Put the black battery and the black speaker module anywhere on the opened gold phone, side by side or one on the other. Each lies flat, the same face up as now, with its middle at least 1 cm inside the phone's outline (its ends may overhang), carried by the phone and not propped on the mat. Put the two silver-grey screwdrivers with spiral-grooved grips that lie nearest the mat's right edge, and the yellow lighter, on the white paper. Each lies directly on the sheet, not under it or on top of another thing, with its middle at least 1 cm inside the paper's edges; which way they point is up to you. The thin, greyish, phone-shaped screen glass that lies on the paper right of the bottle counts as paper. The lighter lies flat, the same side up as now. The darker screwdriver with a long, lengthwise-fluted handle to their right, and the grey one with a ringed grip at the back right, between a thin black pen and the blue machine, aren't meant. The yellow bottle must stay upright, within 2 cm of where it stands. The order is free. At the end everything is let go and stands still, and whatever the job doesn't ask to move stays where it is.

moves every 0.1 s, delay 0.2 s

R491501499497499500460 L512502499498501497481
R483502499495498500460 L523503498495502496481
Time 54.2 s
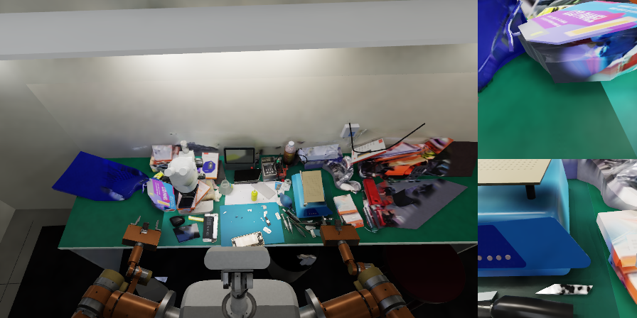C555 R609824382498537593600501502084e620810232 L380823380498536593594534489084e371810230

R470504498492496499476 L539504496492502492494
R460505497489494499492 L551505495490503489500
R453506500487493499500 L556506495489504488500e503511524
R452507503487493498500 L558506496489504488500e504511528
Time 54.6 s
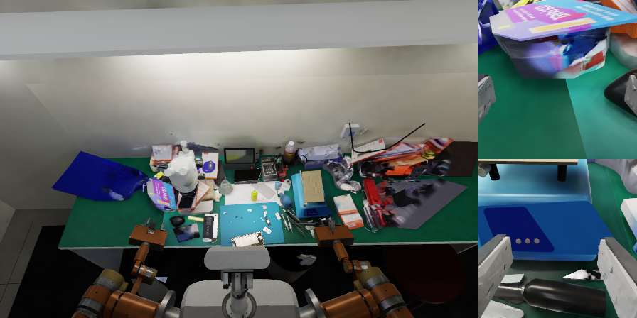C555 R597827380493549587600500509042e614814238 L395826378506547588597520483066e373813234

R454507505484494498500 L556507498487502491500
R457506508482495498500 L554507499485500492500
R460504513482496497500 L549505501482497497500
R464505515481496496500 L543505501478494502500e542515574
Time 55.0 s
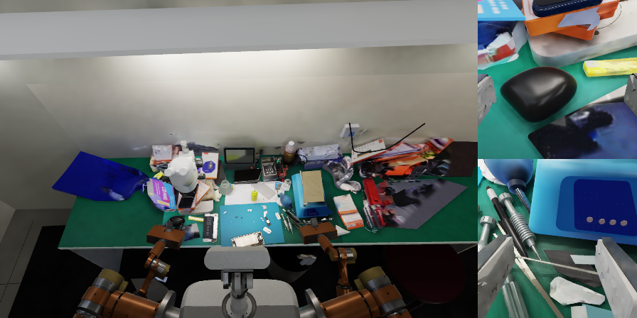C555 R577831380488570571598499518041e601820257 L419830377516562577598500480066e382818250

R465504518481496496500e477501581 L542503504478493503500e540509583
R466504519481496496500e482494579 L540503505479493504500
R472504518481496496500 L538504504478493504500
R475504516481497497500 L536503504477493503500e540486570
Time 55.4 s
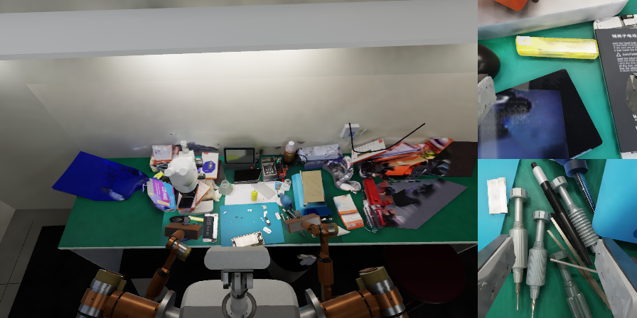C555 R562835385490589545597498525041e588821286 L437834377507585553600497492066e400822278

R477505513488498498500 L530502504482495502500e521486559
R478507512494498499500e493492525 L523503505487497503500
R488510507e503498511 L515509503493498502500
R497511504 L510513501e488500510
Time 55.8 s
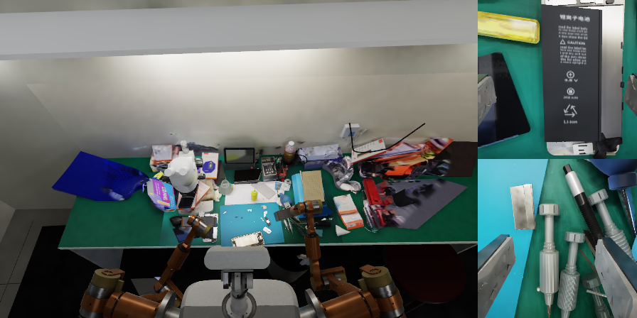C555 R552838390493596526596499528041e582817305 L450837378500596527600499501066e413818299

R500510503 L502512500e476502509
R499509502 L496510501
R499505501 L496505501
Re505500502 L498501500e493500503
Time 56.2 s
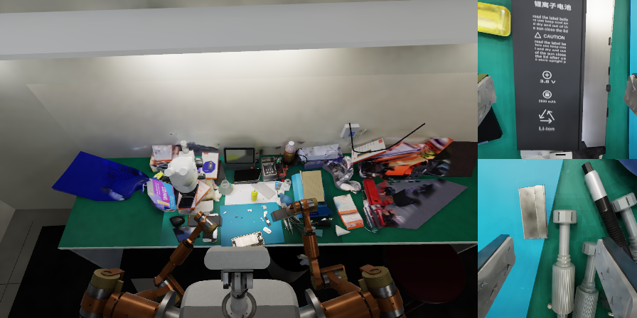C555 R552842391493596526596499529041e583817306 L453841379501597526600499502066e412817303

R500499502e504500503 Le493500504
R500499502 L497500500
L497500500
L498500500
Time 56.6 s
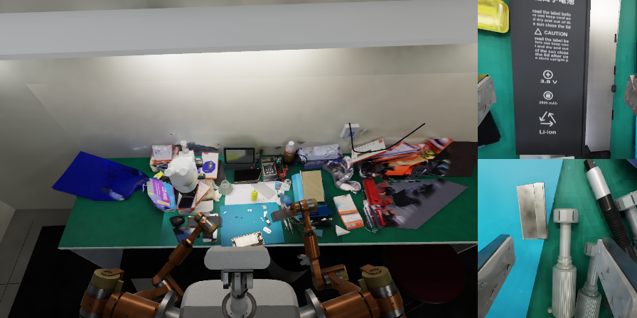C555 R552843391493596526596499529041e584818306 L453842378501597525600499502065e410817304

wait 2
R500503503500500500482 L498503501
R500506505500500500482 L497506503
R500507505500500500495 L496507503e482500508
R499507505 L496508502e478500510
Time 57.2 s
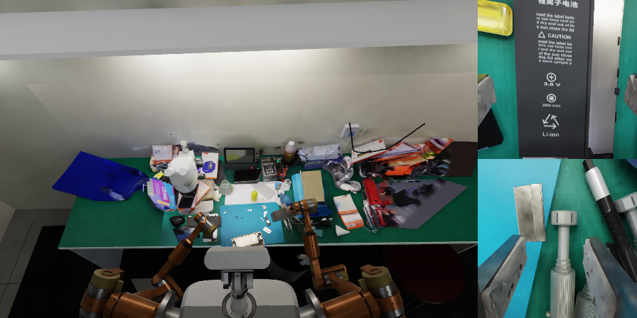C555 R552844392493596526596499528024e584818306 L453843379500597526600499502065e408817304

R499507506 L496508502
R499507506e507500504 L498508501
R499507506e508500504 L499509501
R500507506 L500509500e486499505
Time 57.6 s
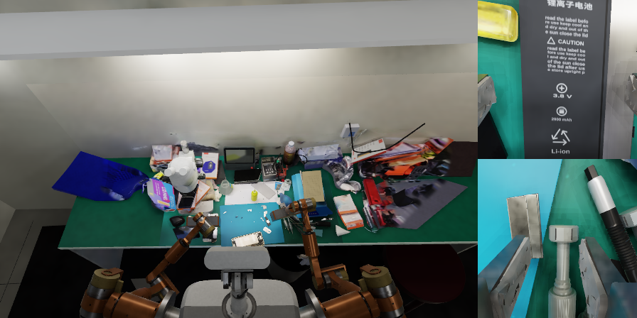C555 R551847394493596526596500529024e584817307 L451846380500597526600499501065e402817306

R501505500 L500509499e484499506
R502503495 L498509501
R503501493 L500505500
R503500492
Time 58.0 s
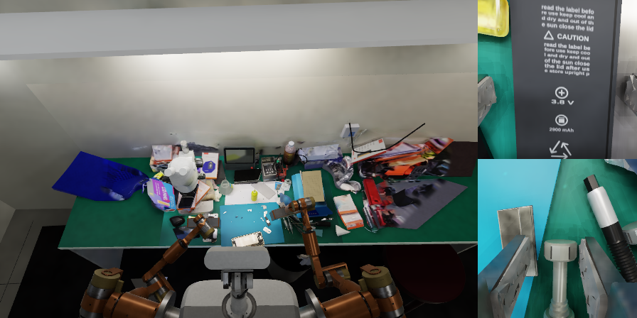C555 R551849395493596526596499529024e586818307 L451850380500597526600499501065e399817307

R503500491 Le491498506
R503500491 Le489498507
R502503494
R501506497
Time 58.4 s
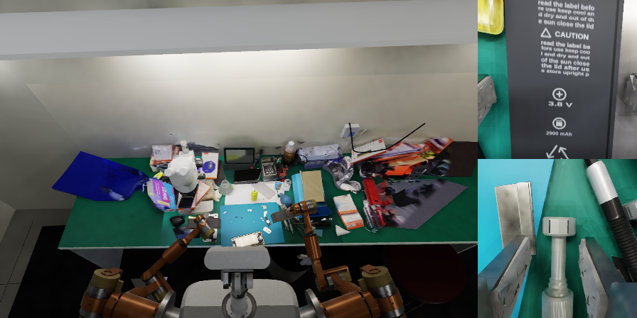C555 R553849391493596527596499529024e587819304 L451850380500597526600499502065e398817308

R501503499500500501484 L500501500500501500480
R501501499500500500484e506500501 L500501500501501500480
R500501500500500500493 L499500500500500500493
R500501500500500500493 L499500500500500500493e494498505
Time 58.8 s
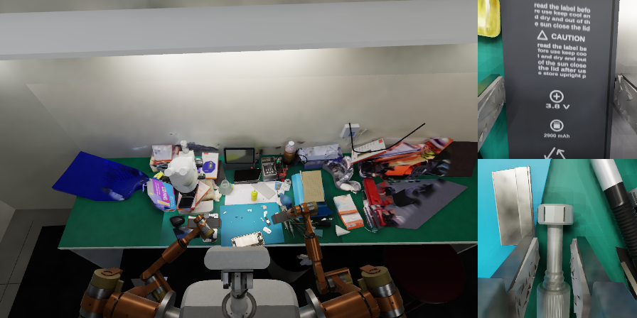C555 R553850391492596527596500529015e588819303 L452850380501596526600499501054e397817309

R500500499500500500493 L500500500500500500493e495498504
hold
hold
hold
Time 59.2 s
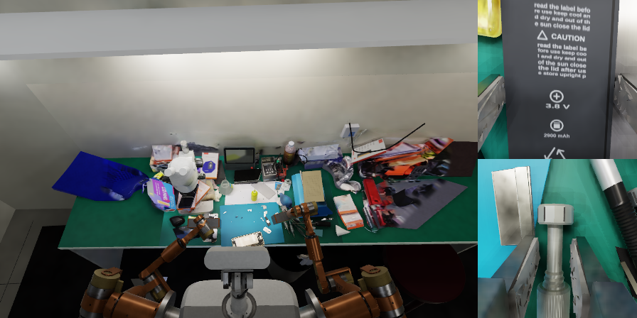C555 R553850391492596527596500529015e589819303 L452850380501597526600499501054e395817310

hold
R500488500 L502488499
R500476500 L504476499
R489473513500494501490 L527480492
R478476525501489502490 L548489485
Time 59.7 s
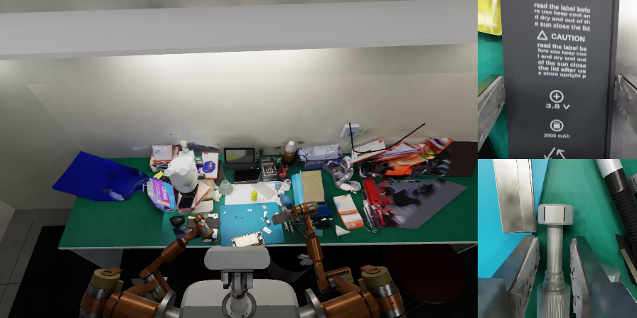C555 R553846390492596526596500529015e588818306 L451846379500597526600500501054e399816310

R468486536501484503490 L557494481500499500490
R460494543501480504490 L559497481e536491507
R460497547502481504490 L561498480e535488509
R462499548502481504490 L560497481
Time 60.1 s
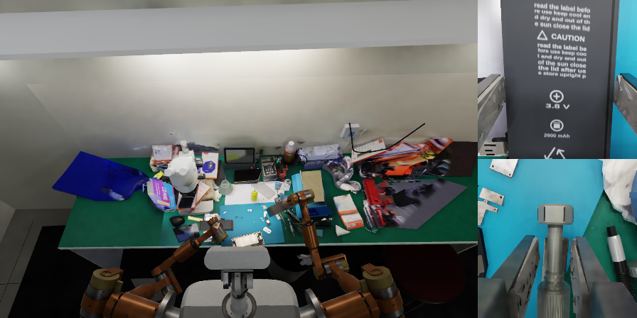C555 R540840403482596523586504551015e584812320 L474843372500597525600500503054e413813312

R471503546501487502490 L556498482500499500490
R478506547501492502490 L555498482
R487513531501496501490 L537507487e516488511
R494519516e492494505 L523515492e501492516
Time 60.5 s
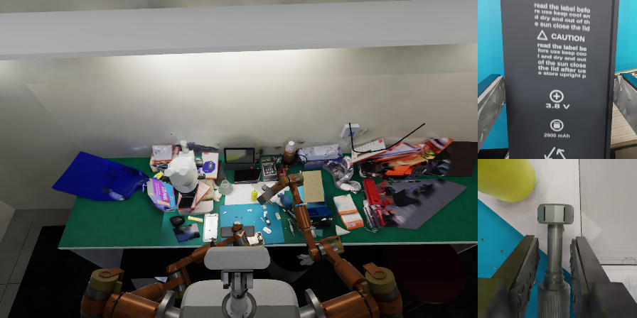C555 R527843423474594520573506568015e580803334 L498843364499597525600500504054e427809314

R498517506e493499498 L508515499
R499513501 L502512500
R499506500 L500507500e493498509
L500502500e495497510
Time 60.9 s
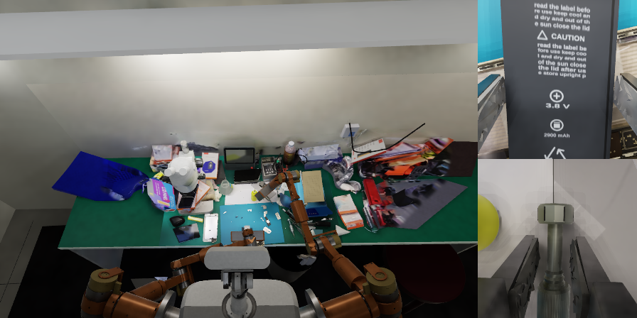C555 R526848428474594521573505568015e578800338 L504848363500597526600499503053e430806317

hold
hold
hold
R500500501500499500514 L500500500500499500514
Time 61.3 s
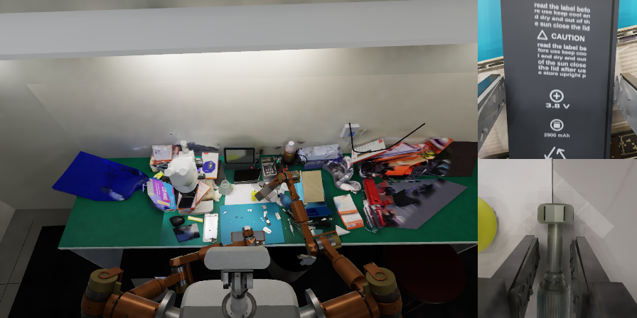C555 R526849428474594521573505568015e578800337 L504848363499597526600500503053e429805318

R500500501500499500508 L500500500500499500510
hold
hold
hold
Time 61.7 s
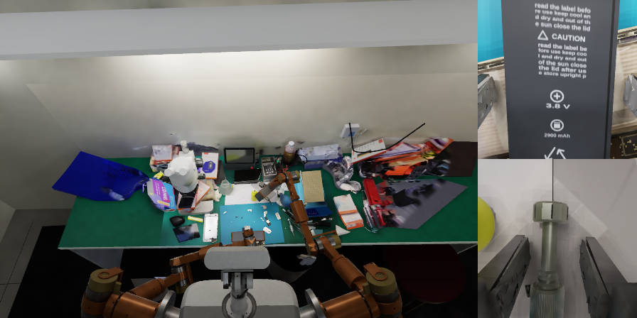C555 R526849428474594521573505568023e578800338 L504848363499597526600500504063e429805318

hold
hold
R500493500 L500489500
R500485500 L499477500
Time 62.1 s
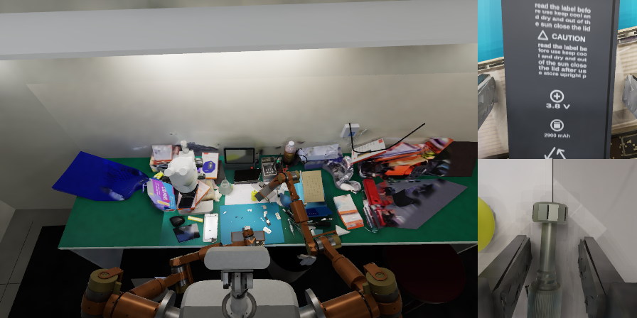C555 R526849428474594521573505568023e578800338 L504848363499597526600500504063e429805319

R502479493 L487477506501493500500e494493518
R503475488 L476482511501485500500e488494520
R505483474 L465490517502480501466
R506492462 L461496517502478501466
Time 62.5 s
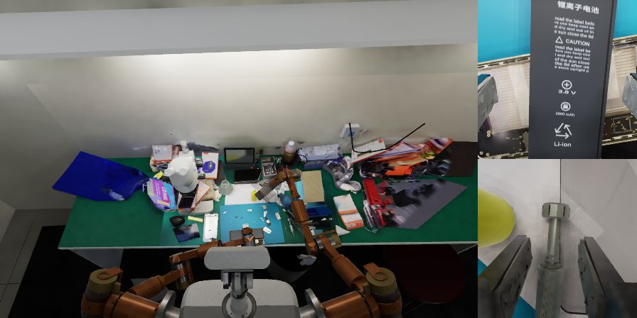C555 R527841425474594521573505569023e578801336 L499840364496597526599500516063e428804322

R506497456498505497500e496519469 L459498517501476502486
R506498457496510495500e490514472 L460499517501476501500e483499511
R505498456495511494509 L459499517501476501500e480499513
R504498456496511494509 L458498518501477502500
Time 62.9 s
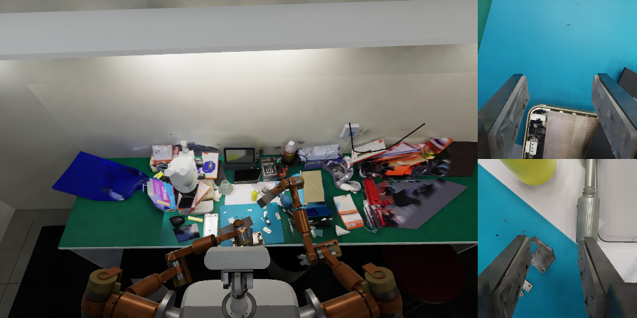C555 R529838408479596520578504563023e577807327 L482839371486596524587501550031e422804325

R503500462496512494500 L460497518501477501500
R503501468495512494500 L460498517501476501500
R502505476497506496500 L459498517502476501500
R501509482e510508489 L460498517502477501500e483498510
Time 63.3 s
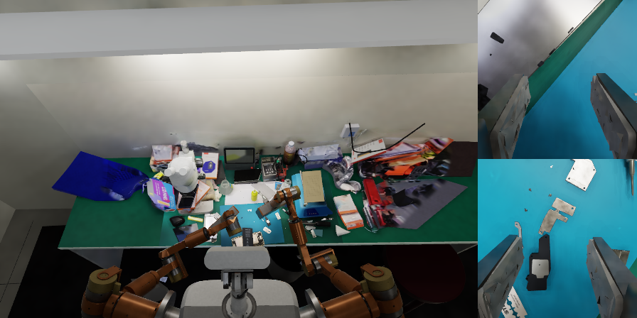C555 R532838392492598516588500547032e574811318 L464838379476595519564501577030e415804328

R501509491e513506495 L463499516501476501500e485497511
R501509498 L466499515501476501500
R501508500 L471500512501481500500
R501508500 L476501510501486500500
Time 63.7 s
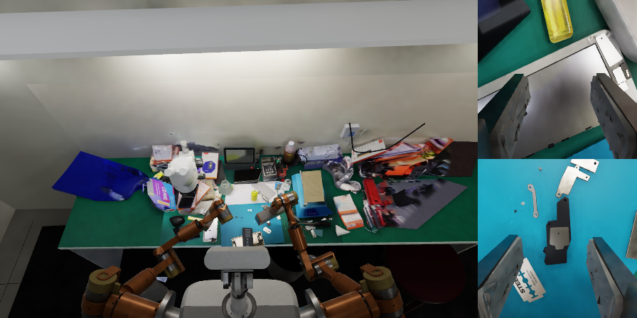C555 R531841387492598516588499547032e575813314 L448838386469594510532500595030e410804331

R500504500 L484508507500493501500
L491513504
Re507501503 L496512501
Re508501504 L499511500
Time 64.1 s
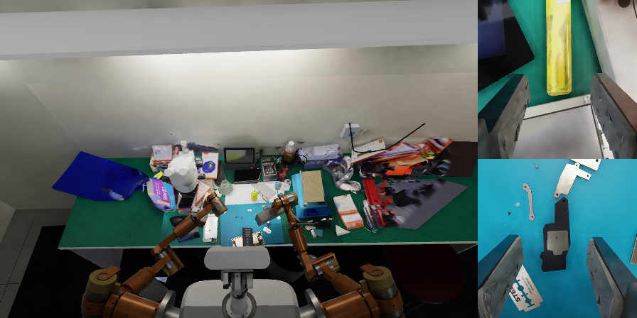C555 R531843387493599515588499547032e576813314 L441840389467594507519499598030e407804332

L500506500e494499502
Le494499503
hold
hold
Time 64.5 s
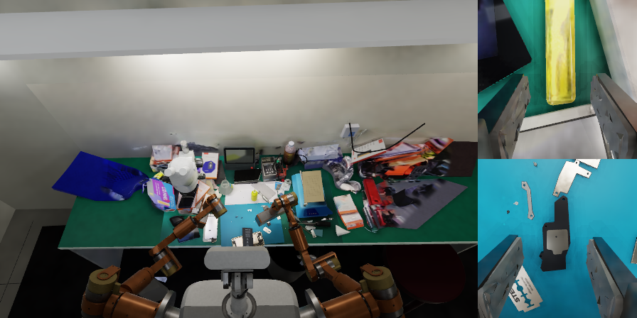C555 R532843387493599515589499546032e577813315 L440844389467594506520501598030e406805331

hold
hold
hold
hold
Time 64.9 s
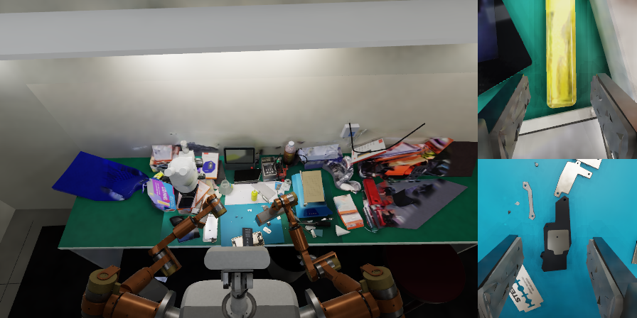C555 R531843387493599515588499547032e578813314 L440844389467594506520500598030e405805332

R501504500 L500504501500499500500
R501508499 L500507501
R501509499 L500509501
R500509499 L500509501
R500509500 L500509500
R500510500 L500510500
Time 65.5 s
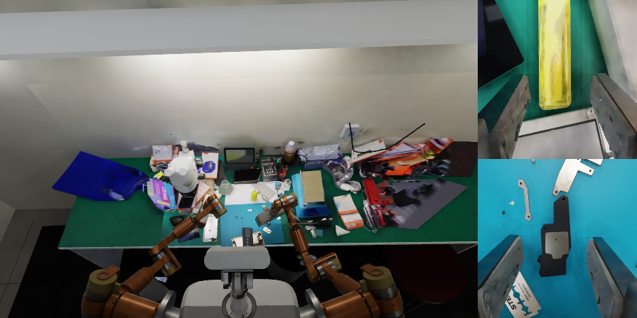C555 R532846387493599515588499547032e578814313 L440846390467594507519500598030e405805331

R500509500 L499510499
R500509500 L500509499e494500501
R500505500500500501477e507501501 L500505500500499499482e494499503
R500502500500500501477e507501503 L499501500500499500482
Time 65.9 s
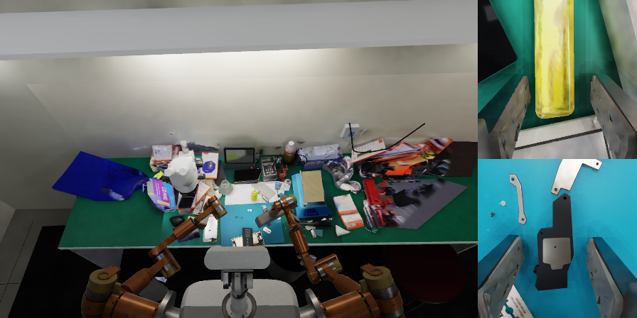C555 R531850387493599515588499547032e579815312 L441850389467594507519500598030e405805331

R501501500500501500493 L500501500500500500493
L500501500500500500493
L499501500500500500493
L500501500500500500504
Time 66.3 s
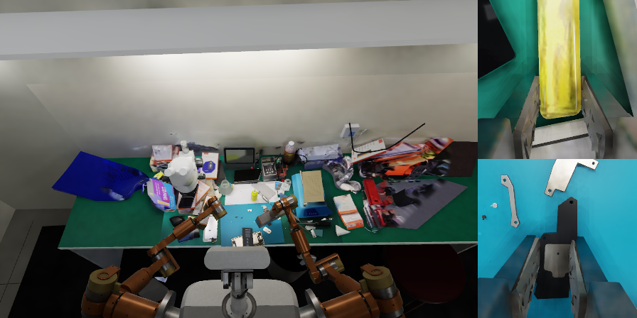C555 R532850387492598516589500546014e581815313 L441850390467594507519500598019e404805331

R501493500500500500505 L500489500
R500485500 L500477500500500500490
R495479496 L510470495500503500490
R489476492 L520466490501505500504
R478484483500502500500 L534468484501509500500
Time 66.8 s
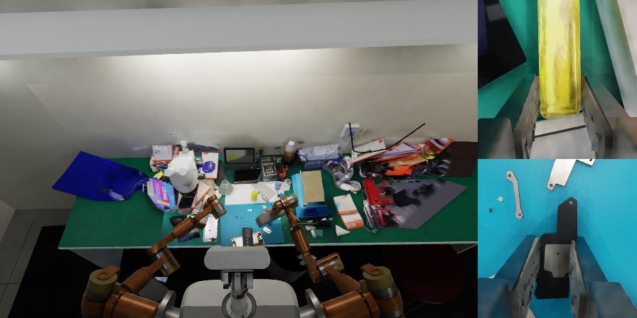C555 R532846386492599515589500546014e579814313 L441843389467594507519500598019e406804332

R469494475500504500500 L545473481500511500500
R466497472500504500500 L540481488500516500490
R464498471500503500500e482499489 L533486495500521500490
R466499472499503500500e486498492 L527490500500522500504
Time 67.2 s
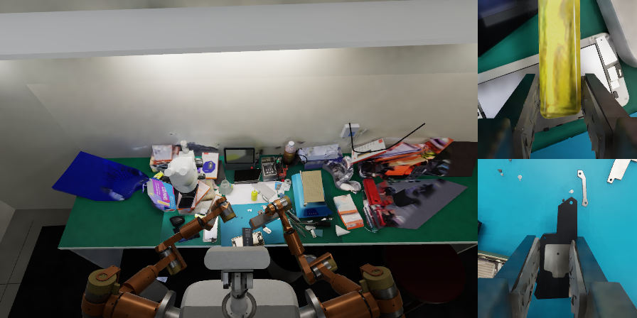C555 R520841377493598516591500541014e572813311 L458831382469594513537499593019e414800335

R469499474500503499500 L525492502500523500500e498489514
R474502479 L523495507500524500490e495487517
R480506483500501500500 L522497511500524500490
R489511491e505502502 L521500516500524500504
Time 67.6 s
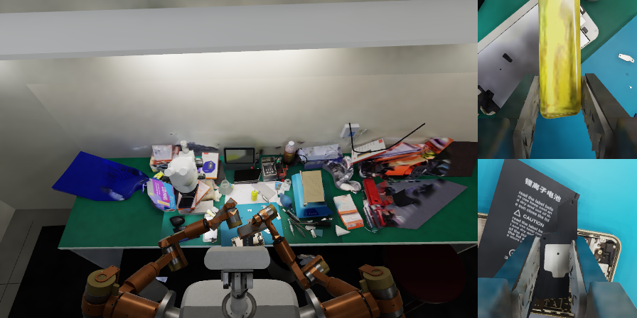C555 R507841366494598516593499538014e566813306 L469828383475594523567500574019e416796339

R497514497e513503507 L520503520501524500500
R501512500 L517507524501523500490
R501509500 L515510527500524500490
R500505500 L513513533500524500504
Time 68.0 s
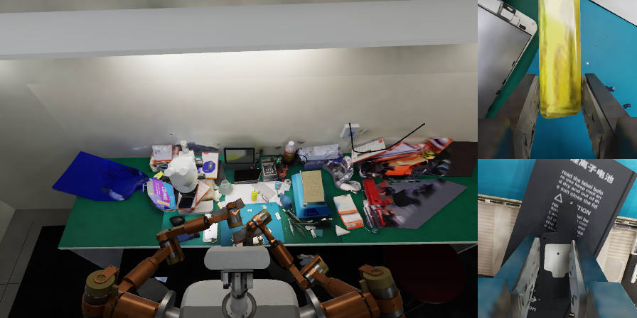C555 R504846364494598516593499537014e567814306 L478830391486594531590499544019e413792345

Re507500508 L513515536500523500500
Re508500510 L512517538500523500490
L511518539501523500504
L510516534501522500500
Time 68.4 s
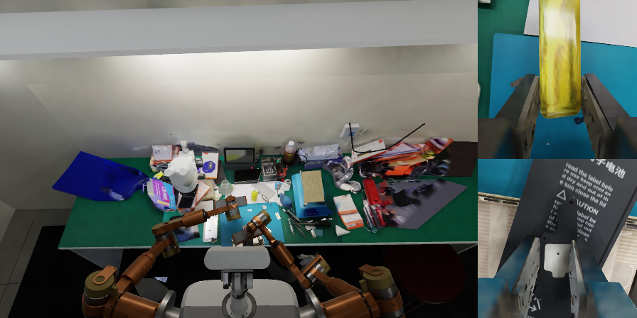C555 R504847363494599516593499537014e568814306 L484836406498594534600499508019e409787350

L508515528500520500490
L505518518500511500504
Re506499508 L503521511
Re507499509 L500517505500500500490
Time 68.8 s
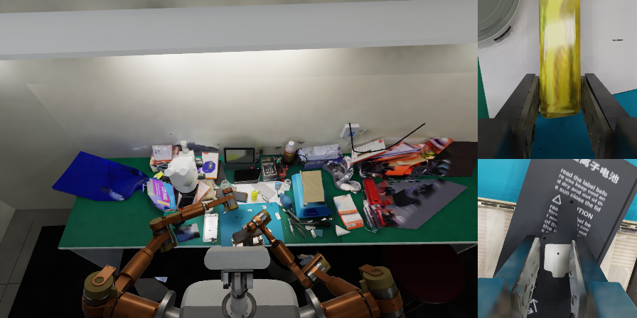C555 R504847363494598516593499537014e569814308 L487843419507594534598499482019e408784353

L500512501
L500507500500500500504
L500502499
L500500500500500500490
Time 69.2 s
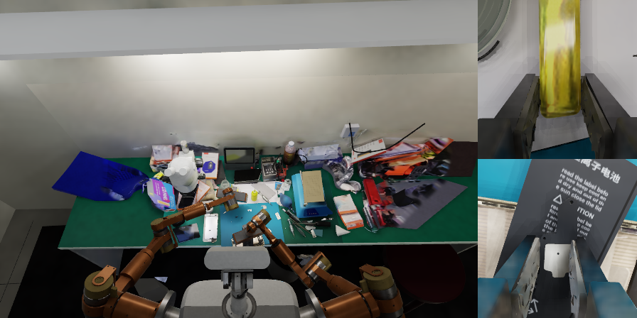C555 R504847363494598516593499537014e570814309 L487849420507594534598499482019e409784352

hold
L500500500500500500504
hold
L500500500500500500490
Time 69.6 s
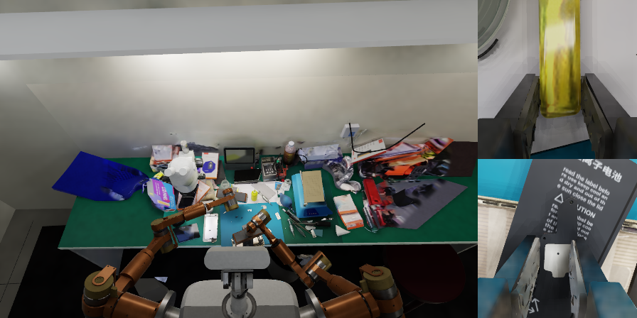C555 R504847363494599516593499537014e570814309 L487849420507594534598499482019e409784352

R500500500500500500516 L500500500500500500514
R500500500500500500516 L500500500500500500510
R500500500500500500505
hold
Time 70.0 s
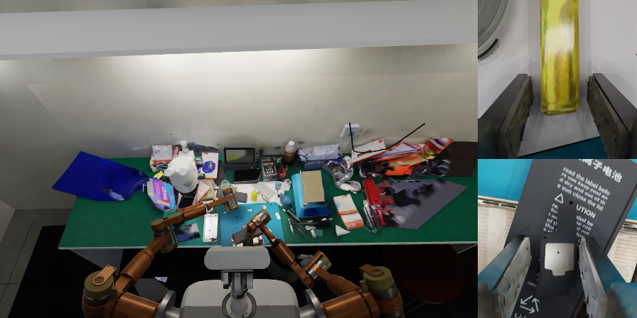C555 R504847363494599516593499537030e570814310 L487849420507594534598499482030e409784352

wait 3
R501488500 L500493500
R501476500 L500486500
R519478504500502500500 L501480494
R538483507500503500500 L502475490
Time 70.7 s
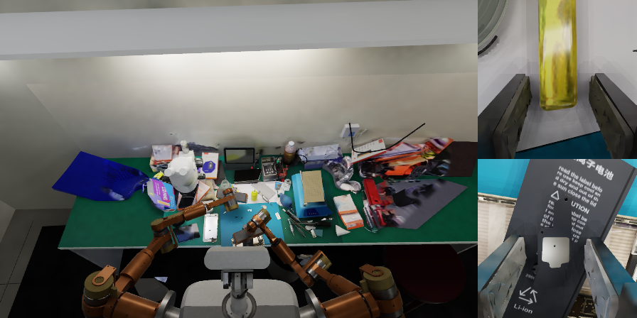C555 R505843363495599516593499536030e572814311 L487847419507594534598499481029e408784353

R553491509500504500492 L501481477
R558497510500505500492 L500488465
R559498510500505500500 L488490465501501500500
R560499509500505500500 L474489471503501500500
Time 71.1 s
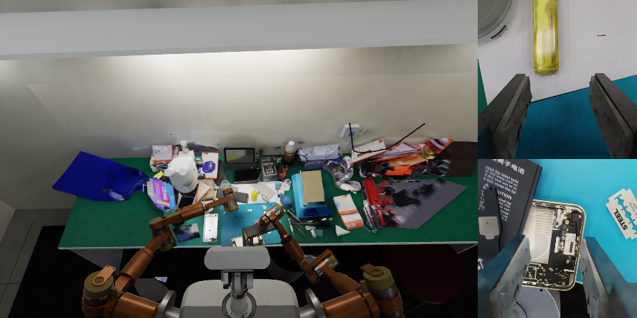C555 R524837367495599516595499531023e581815313 L488838410508594534598499481029e404785352

R559499509500505500500 L467490477504501499521e465520485
R560499509500505500500 L464490479504501499521e463519483
R552501509500505500500e529503492 L463490480504501500505
R546503507500505500500e525502491 L463490480504502499500
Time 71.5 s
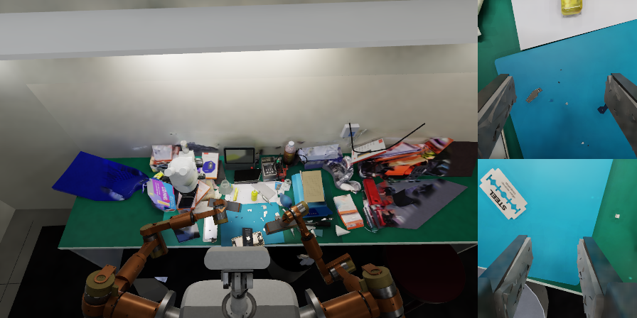C555 R549837371496599517597500524022e597817312 L476833399509592539598499479050e392791347

R528509503 L466492483504501499500
R513514501 L471492484503501500500
R505513501 L478495489
R501510500 L485496492501500500500e488507489
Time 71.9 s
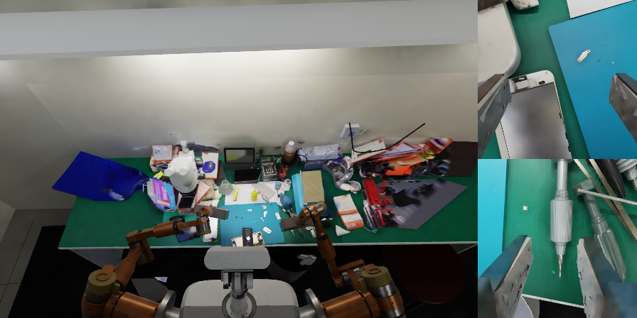C555 R562840373497599517598500520022e606819309 L462829391511589544597499477050e379795342

R500505499 L492498496e495507491
L498501498
hold
hold
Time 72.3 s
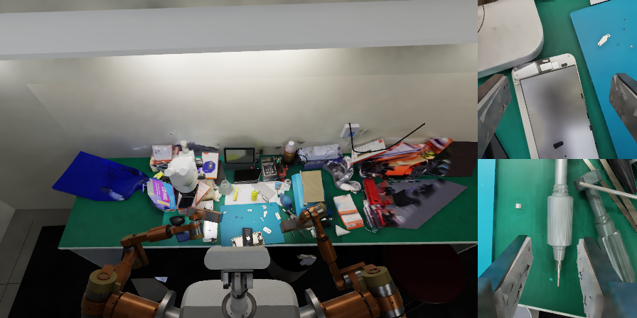C555 R563842373497599516598500520022e607819306 L457828389511589545597500478050e374797339

hold
R500504500
R500508500
R501506499
R501506499
R501509499500499499500
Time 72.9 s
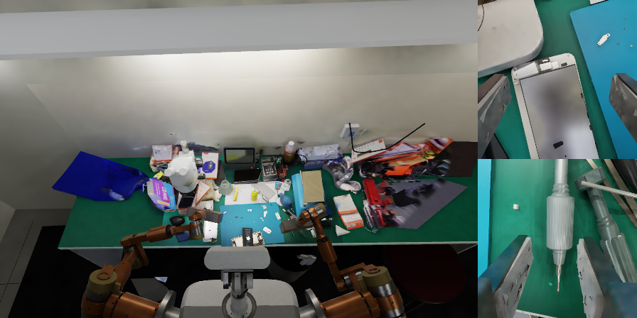C555 R563845373496599517598500520022e608819305 L457828389511589545597500478050e374797339

R501507499
R500506500
R500508500
R500506500
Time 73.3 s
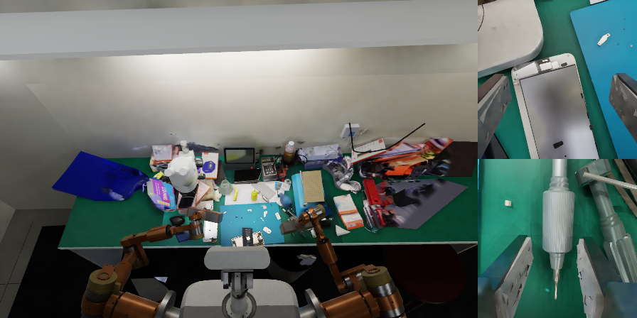C555 R563847373497599517598499521022e608820304 L457828389511589545597500478050e374797339

R500506500
R500508500
R500506499
R500503500500500500487
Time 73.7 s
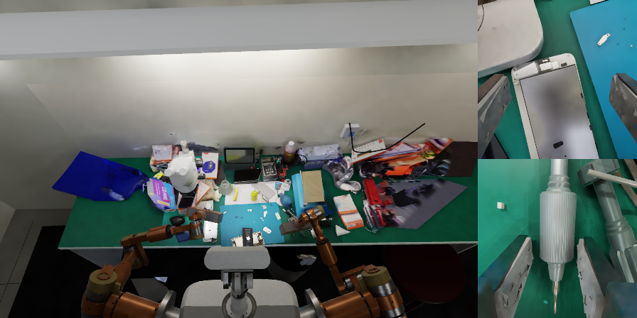C555 R563851373497599517598499521022e609820302 L457828389511589545597500478050e374797339

R500501500500500500487
R500501499500500500495
R500501500500500500495
R501500500500500500495
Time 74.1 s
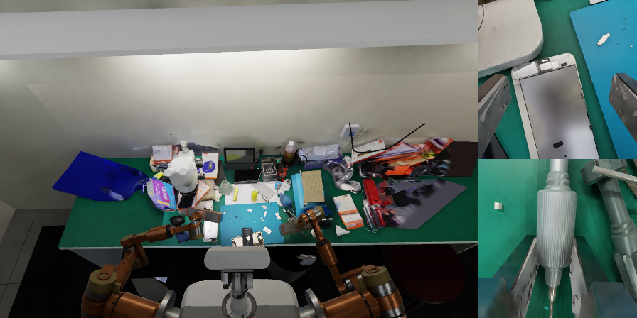C555 R563851373497598517598499521014e609820302 L457828389511589545597500478050e374797339

R500500500500500500504
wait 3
R501488500
R501475500
R492472514501497500500
R483475528501494500500
R475485542502491501500
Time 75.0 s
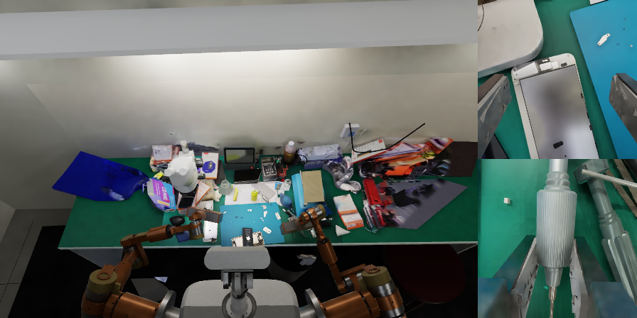C555 R562844375497599517597499523014e607818308 L458828389511589545597500478050e374797339

R470494552503488501500
R469497554503488500500
R469497554503489500500
R471498556502489501500e473479534
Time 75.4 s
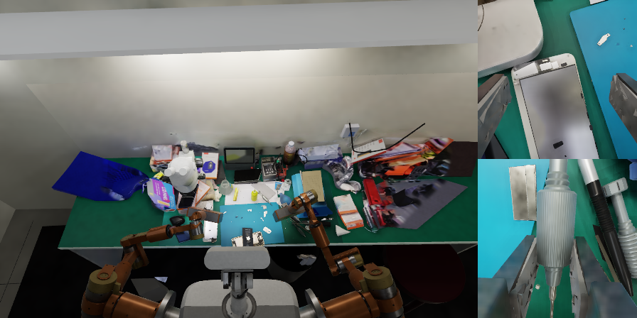C555 R551840395494598519593498538014e600812324 L458828389511589545597500478050e374797339

R475500556502490500500e473477532
R481504553502493500500
R488506551502494500500
R494513535501497500500
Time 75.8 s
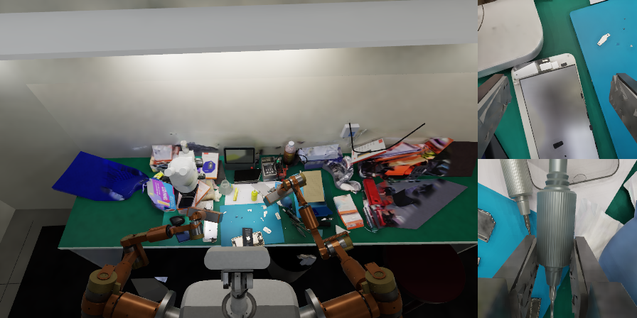C555 R540841418491597521586497551014e590804337 L458828389511589545597500478050e374797339

R497518518e482496500
R498518506
R498513501
R500507500
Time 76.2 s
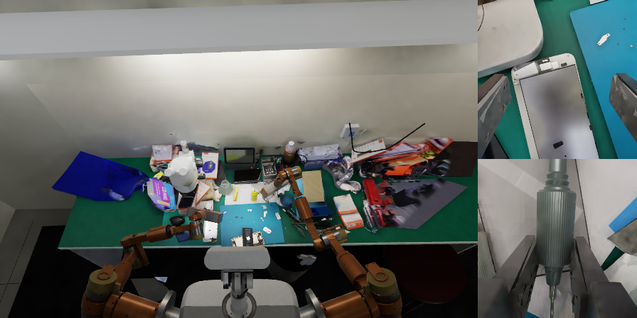C555 R539847429490597522585497553014e585799342 L458828389511589545597500478050e374797339

hold
hold
hold
R500500500500500500514
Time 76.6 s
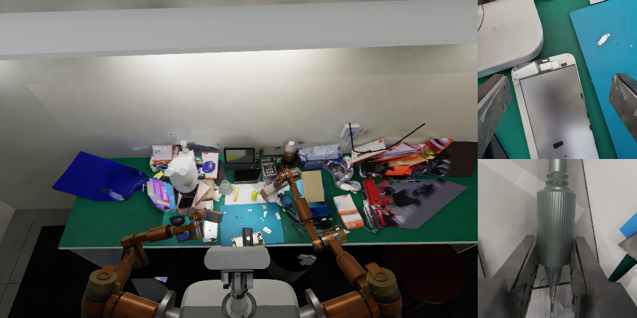C555 R539849429490597522585497553014e585799341 L458828389511589545597500478050e374797339

R500500500500500500509
hold
hold
hold
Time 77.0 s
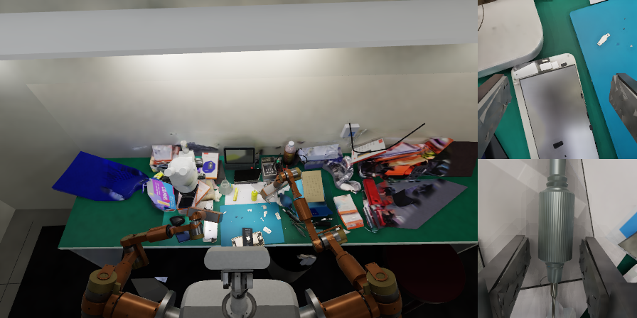C555 R539849429490597522585497553023e585799341 L458828389511589545597500478050e374797339

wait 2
R500489500
R500479500
R495474485
R489472471
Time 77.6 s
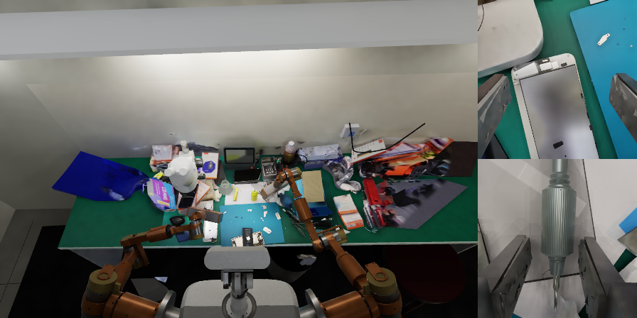C555 R539845429491597522585496553023e584800340 L458828389511589545597500478050e374797339

R495477459501502501500
R503484451502506502500
R516486451506511504526e501530451
R527489454508514504526e506531445
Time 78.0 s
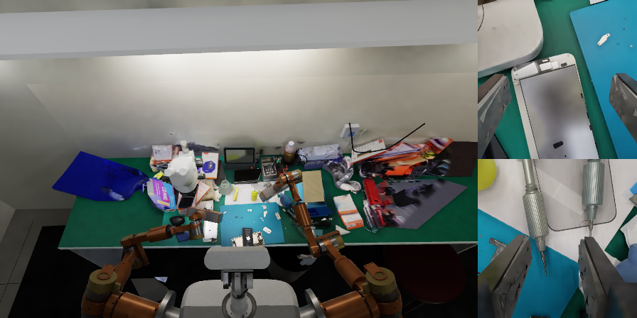C555 R537834413490596524587497549023e582805331 L458828389511589545597500478050e374797339

R531491455507515504508
R530492457506514504500
R523494467505511503500
R515497478503507502500
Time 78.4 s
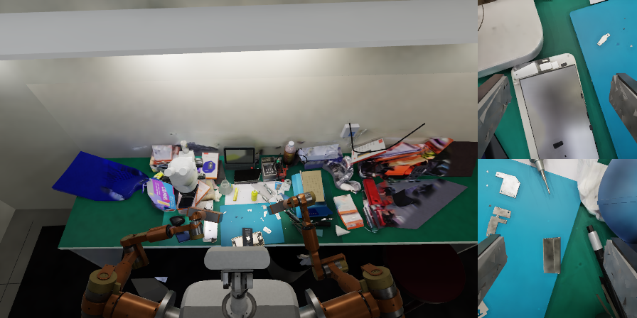C555 R549829394490592537596498529050e586816312 L458828389511589545597500478050e374797339

R508499489501503501500
R502500497
hold
hold
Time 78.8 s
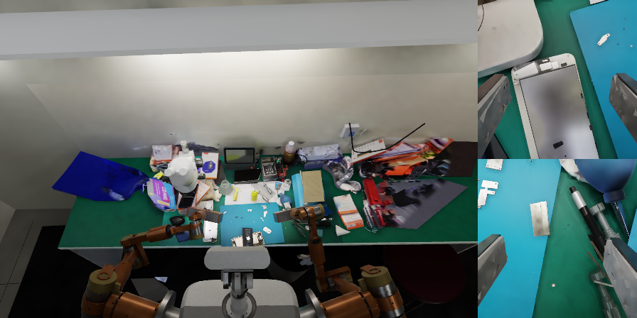C555 R553828388491591541597499524050e588819304 L458828389511589545597500478050e374797339

hold
hold
hold
hold
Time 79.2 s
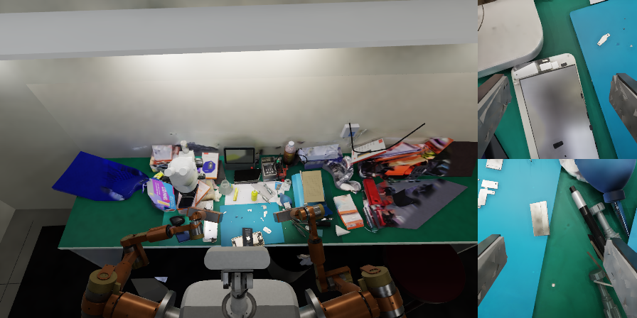C555 R553828388491591541597499524050e588819304 L458828389511589545597500478050e374797339

hold
hold
hold
hold
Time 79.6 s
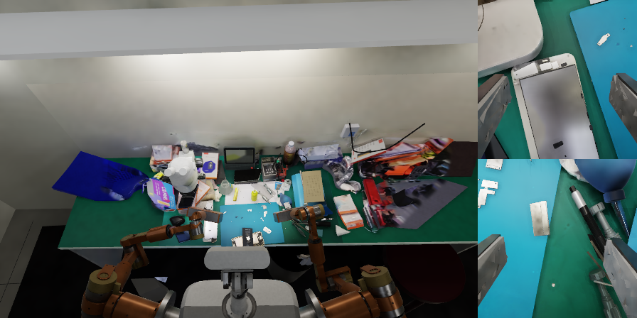C555 R553828388491591541597499524050e588819304 L458828389511589545597500478050e374797339

hold
hold
hold
hold
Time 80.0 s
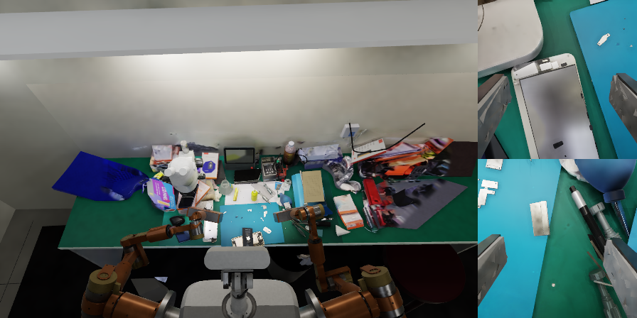C555 R553828388491591541597499524050e588819304 L458828389511589545597500478050e374797339

done
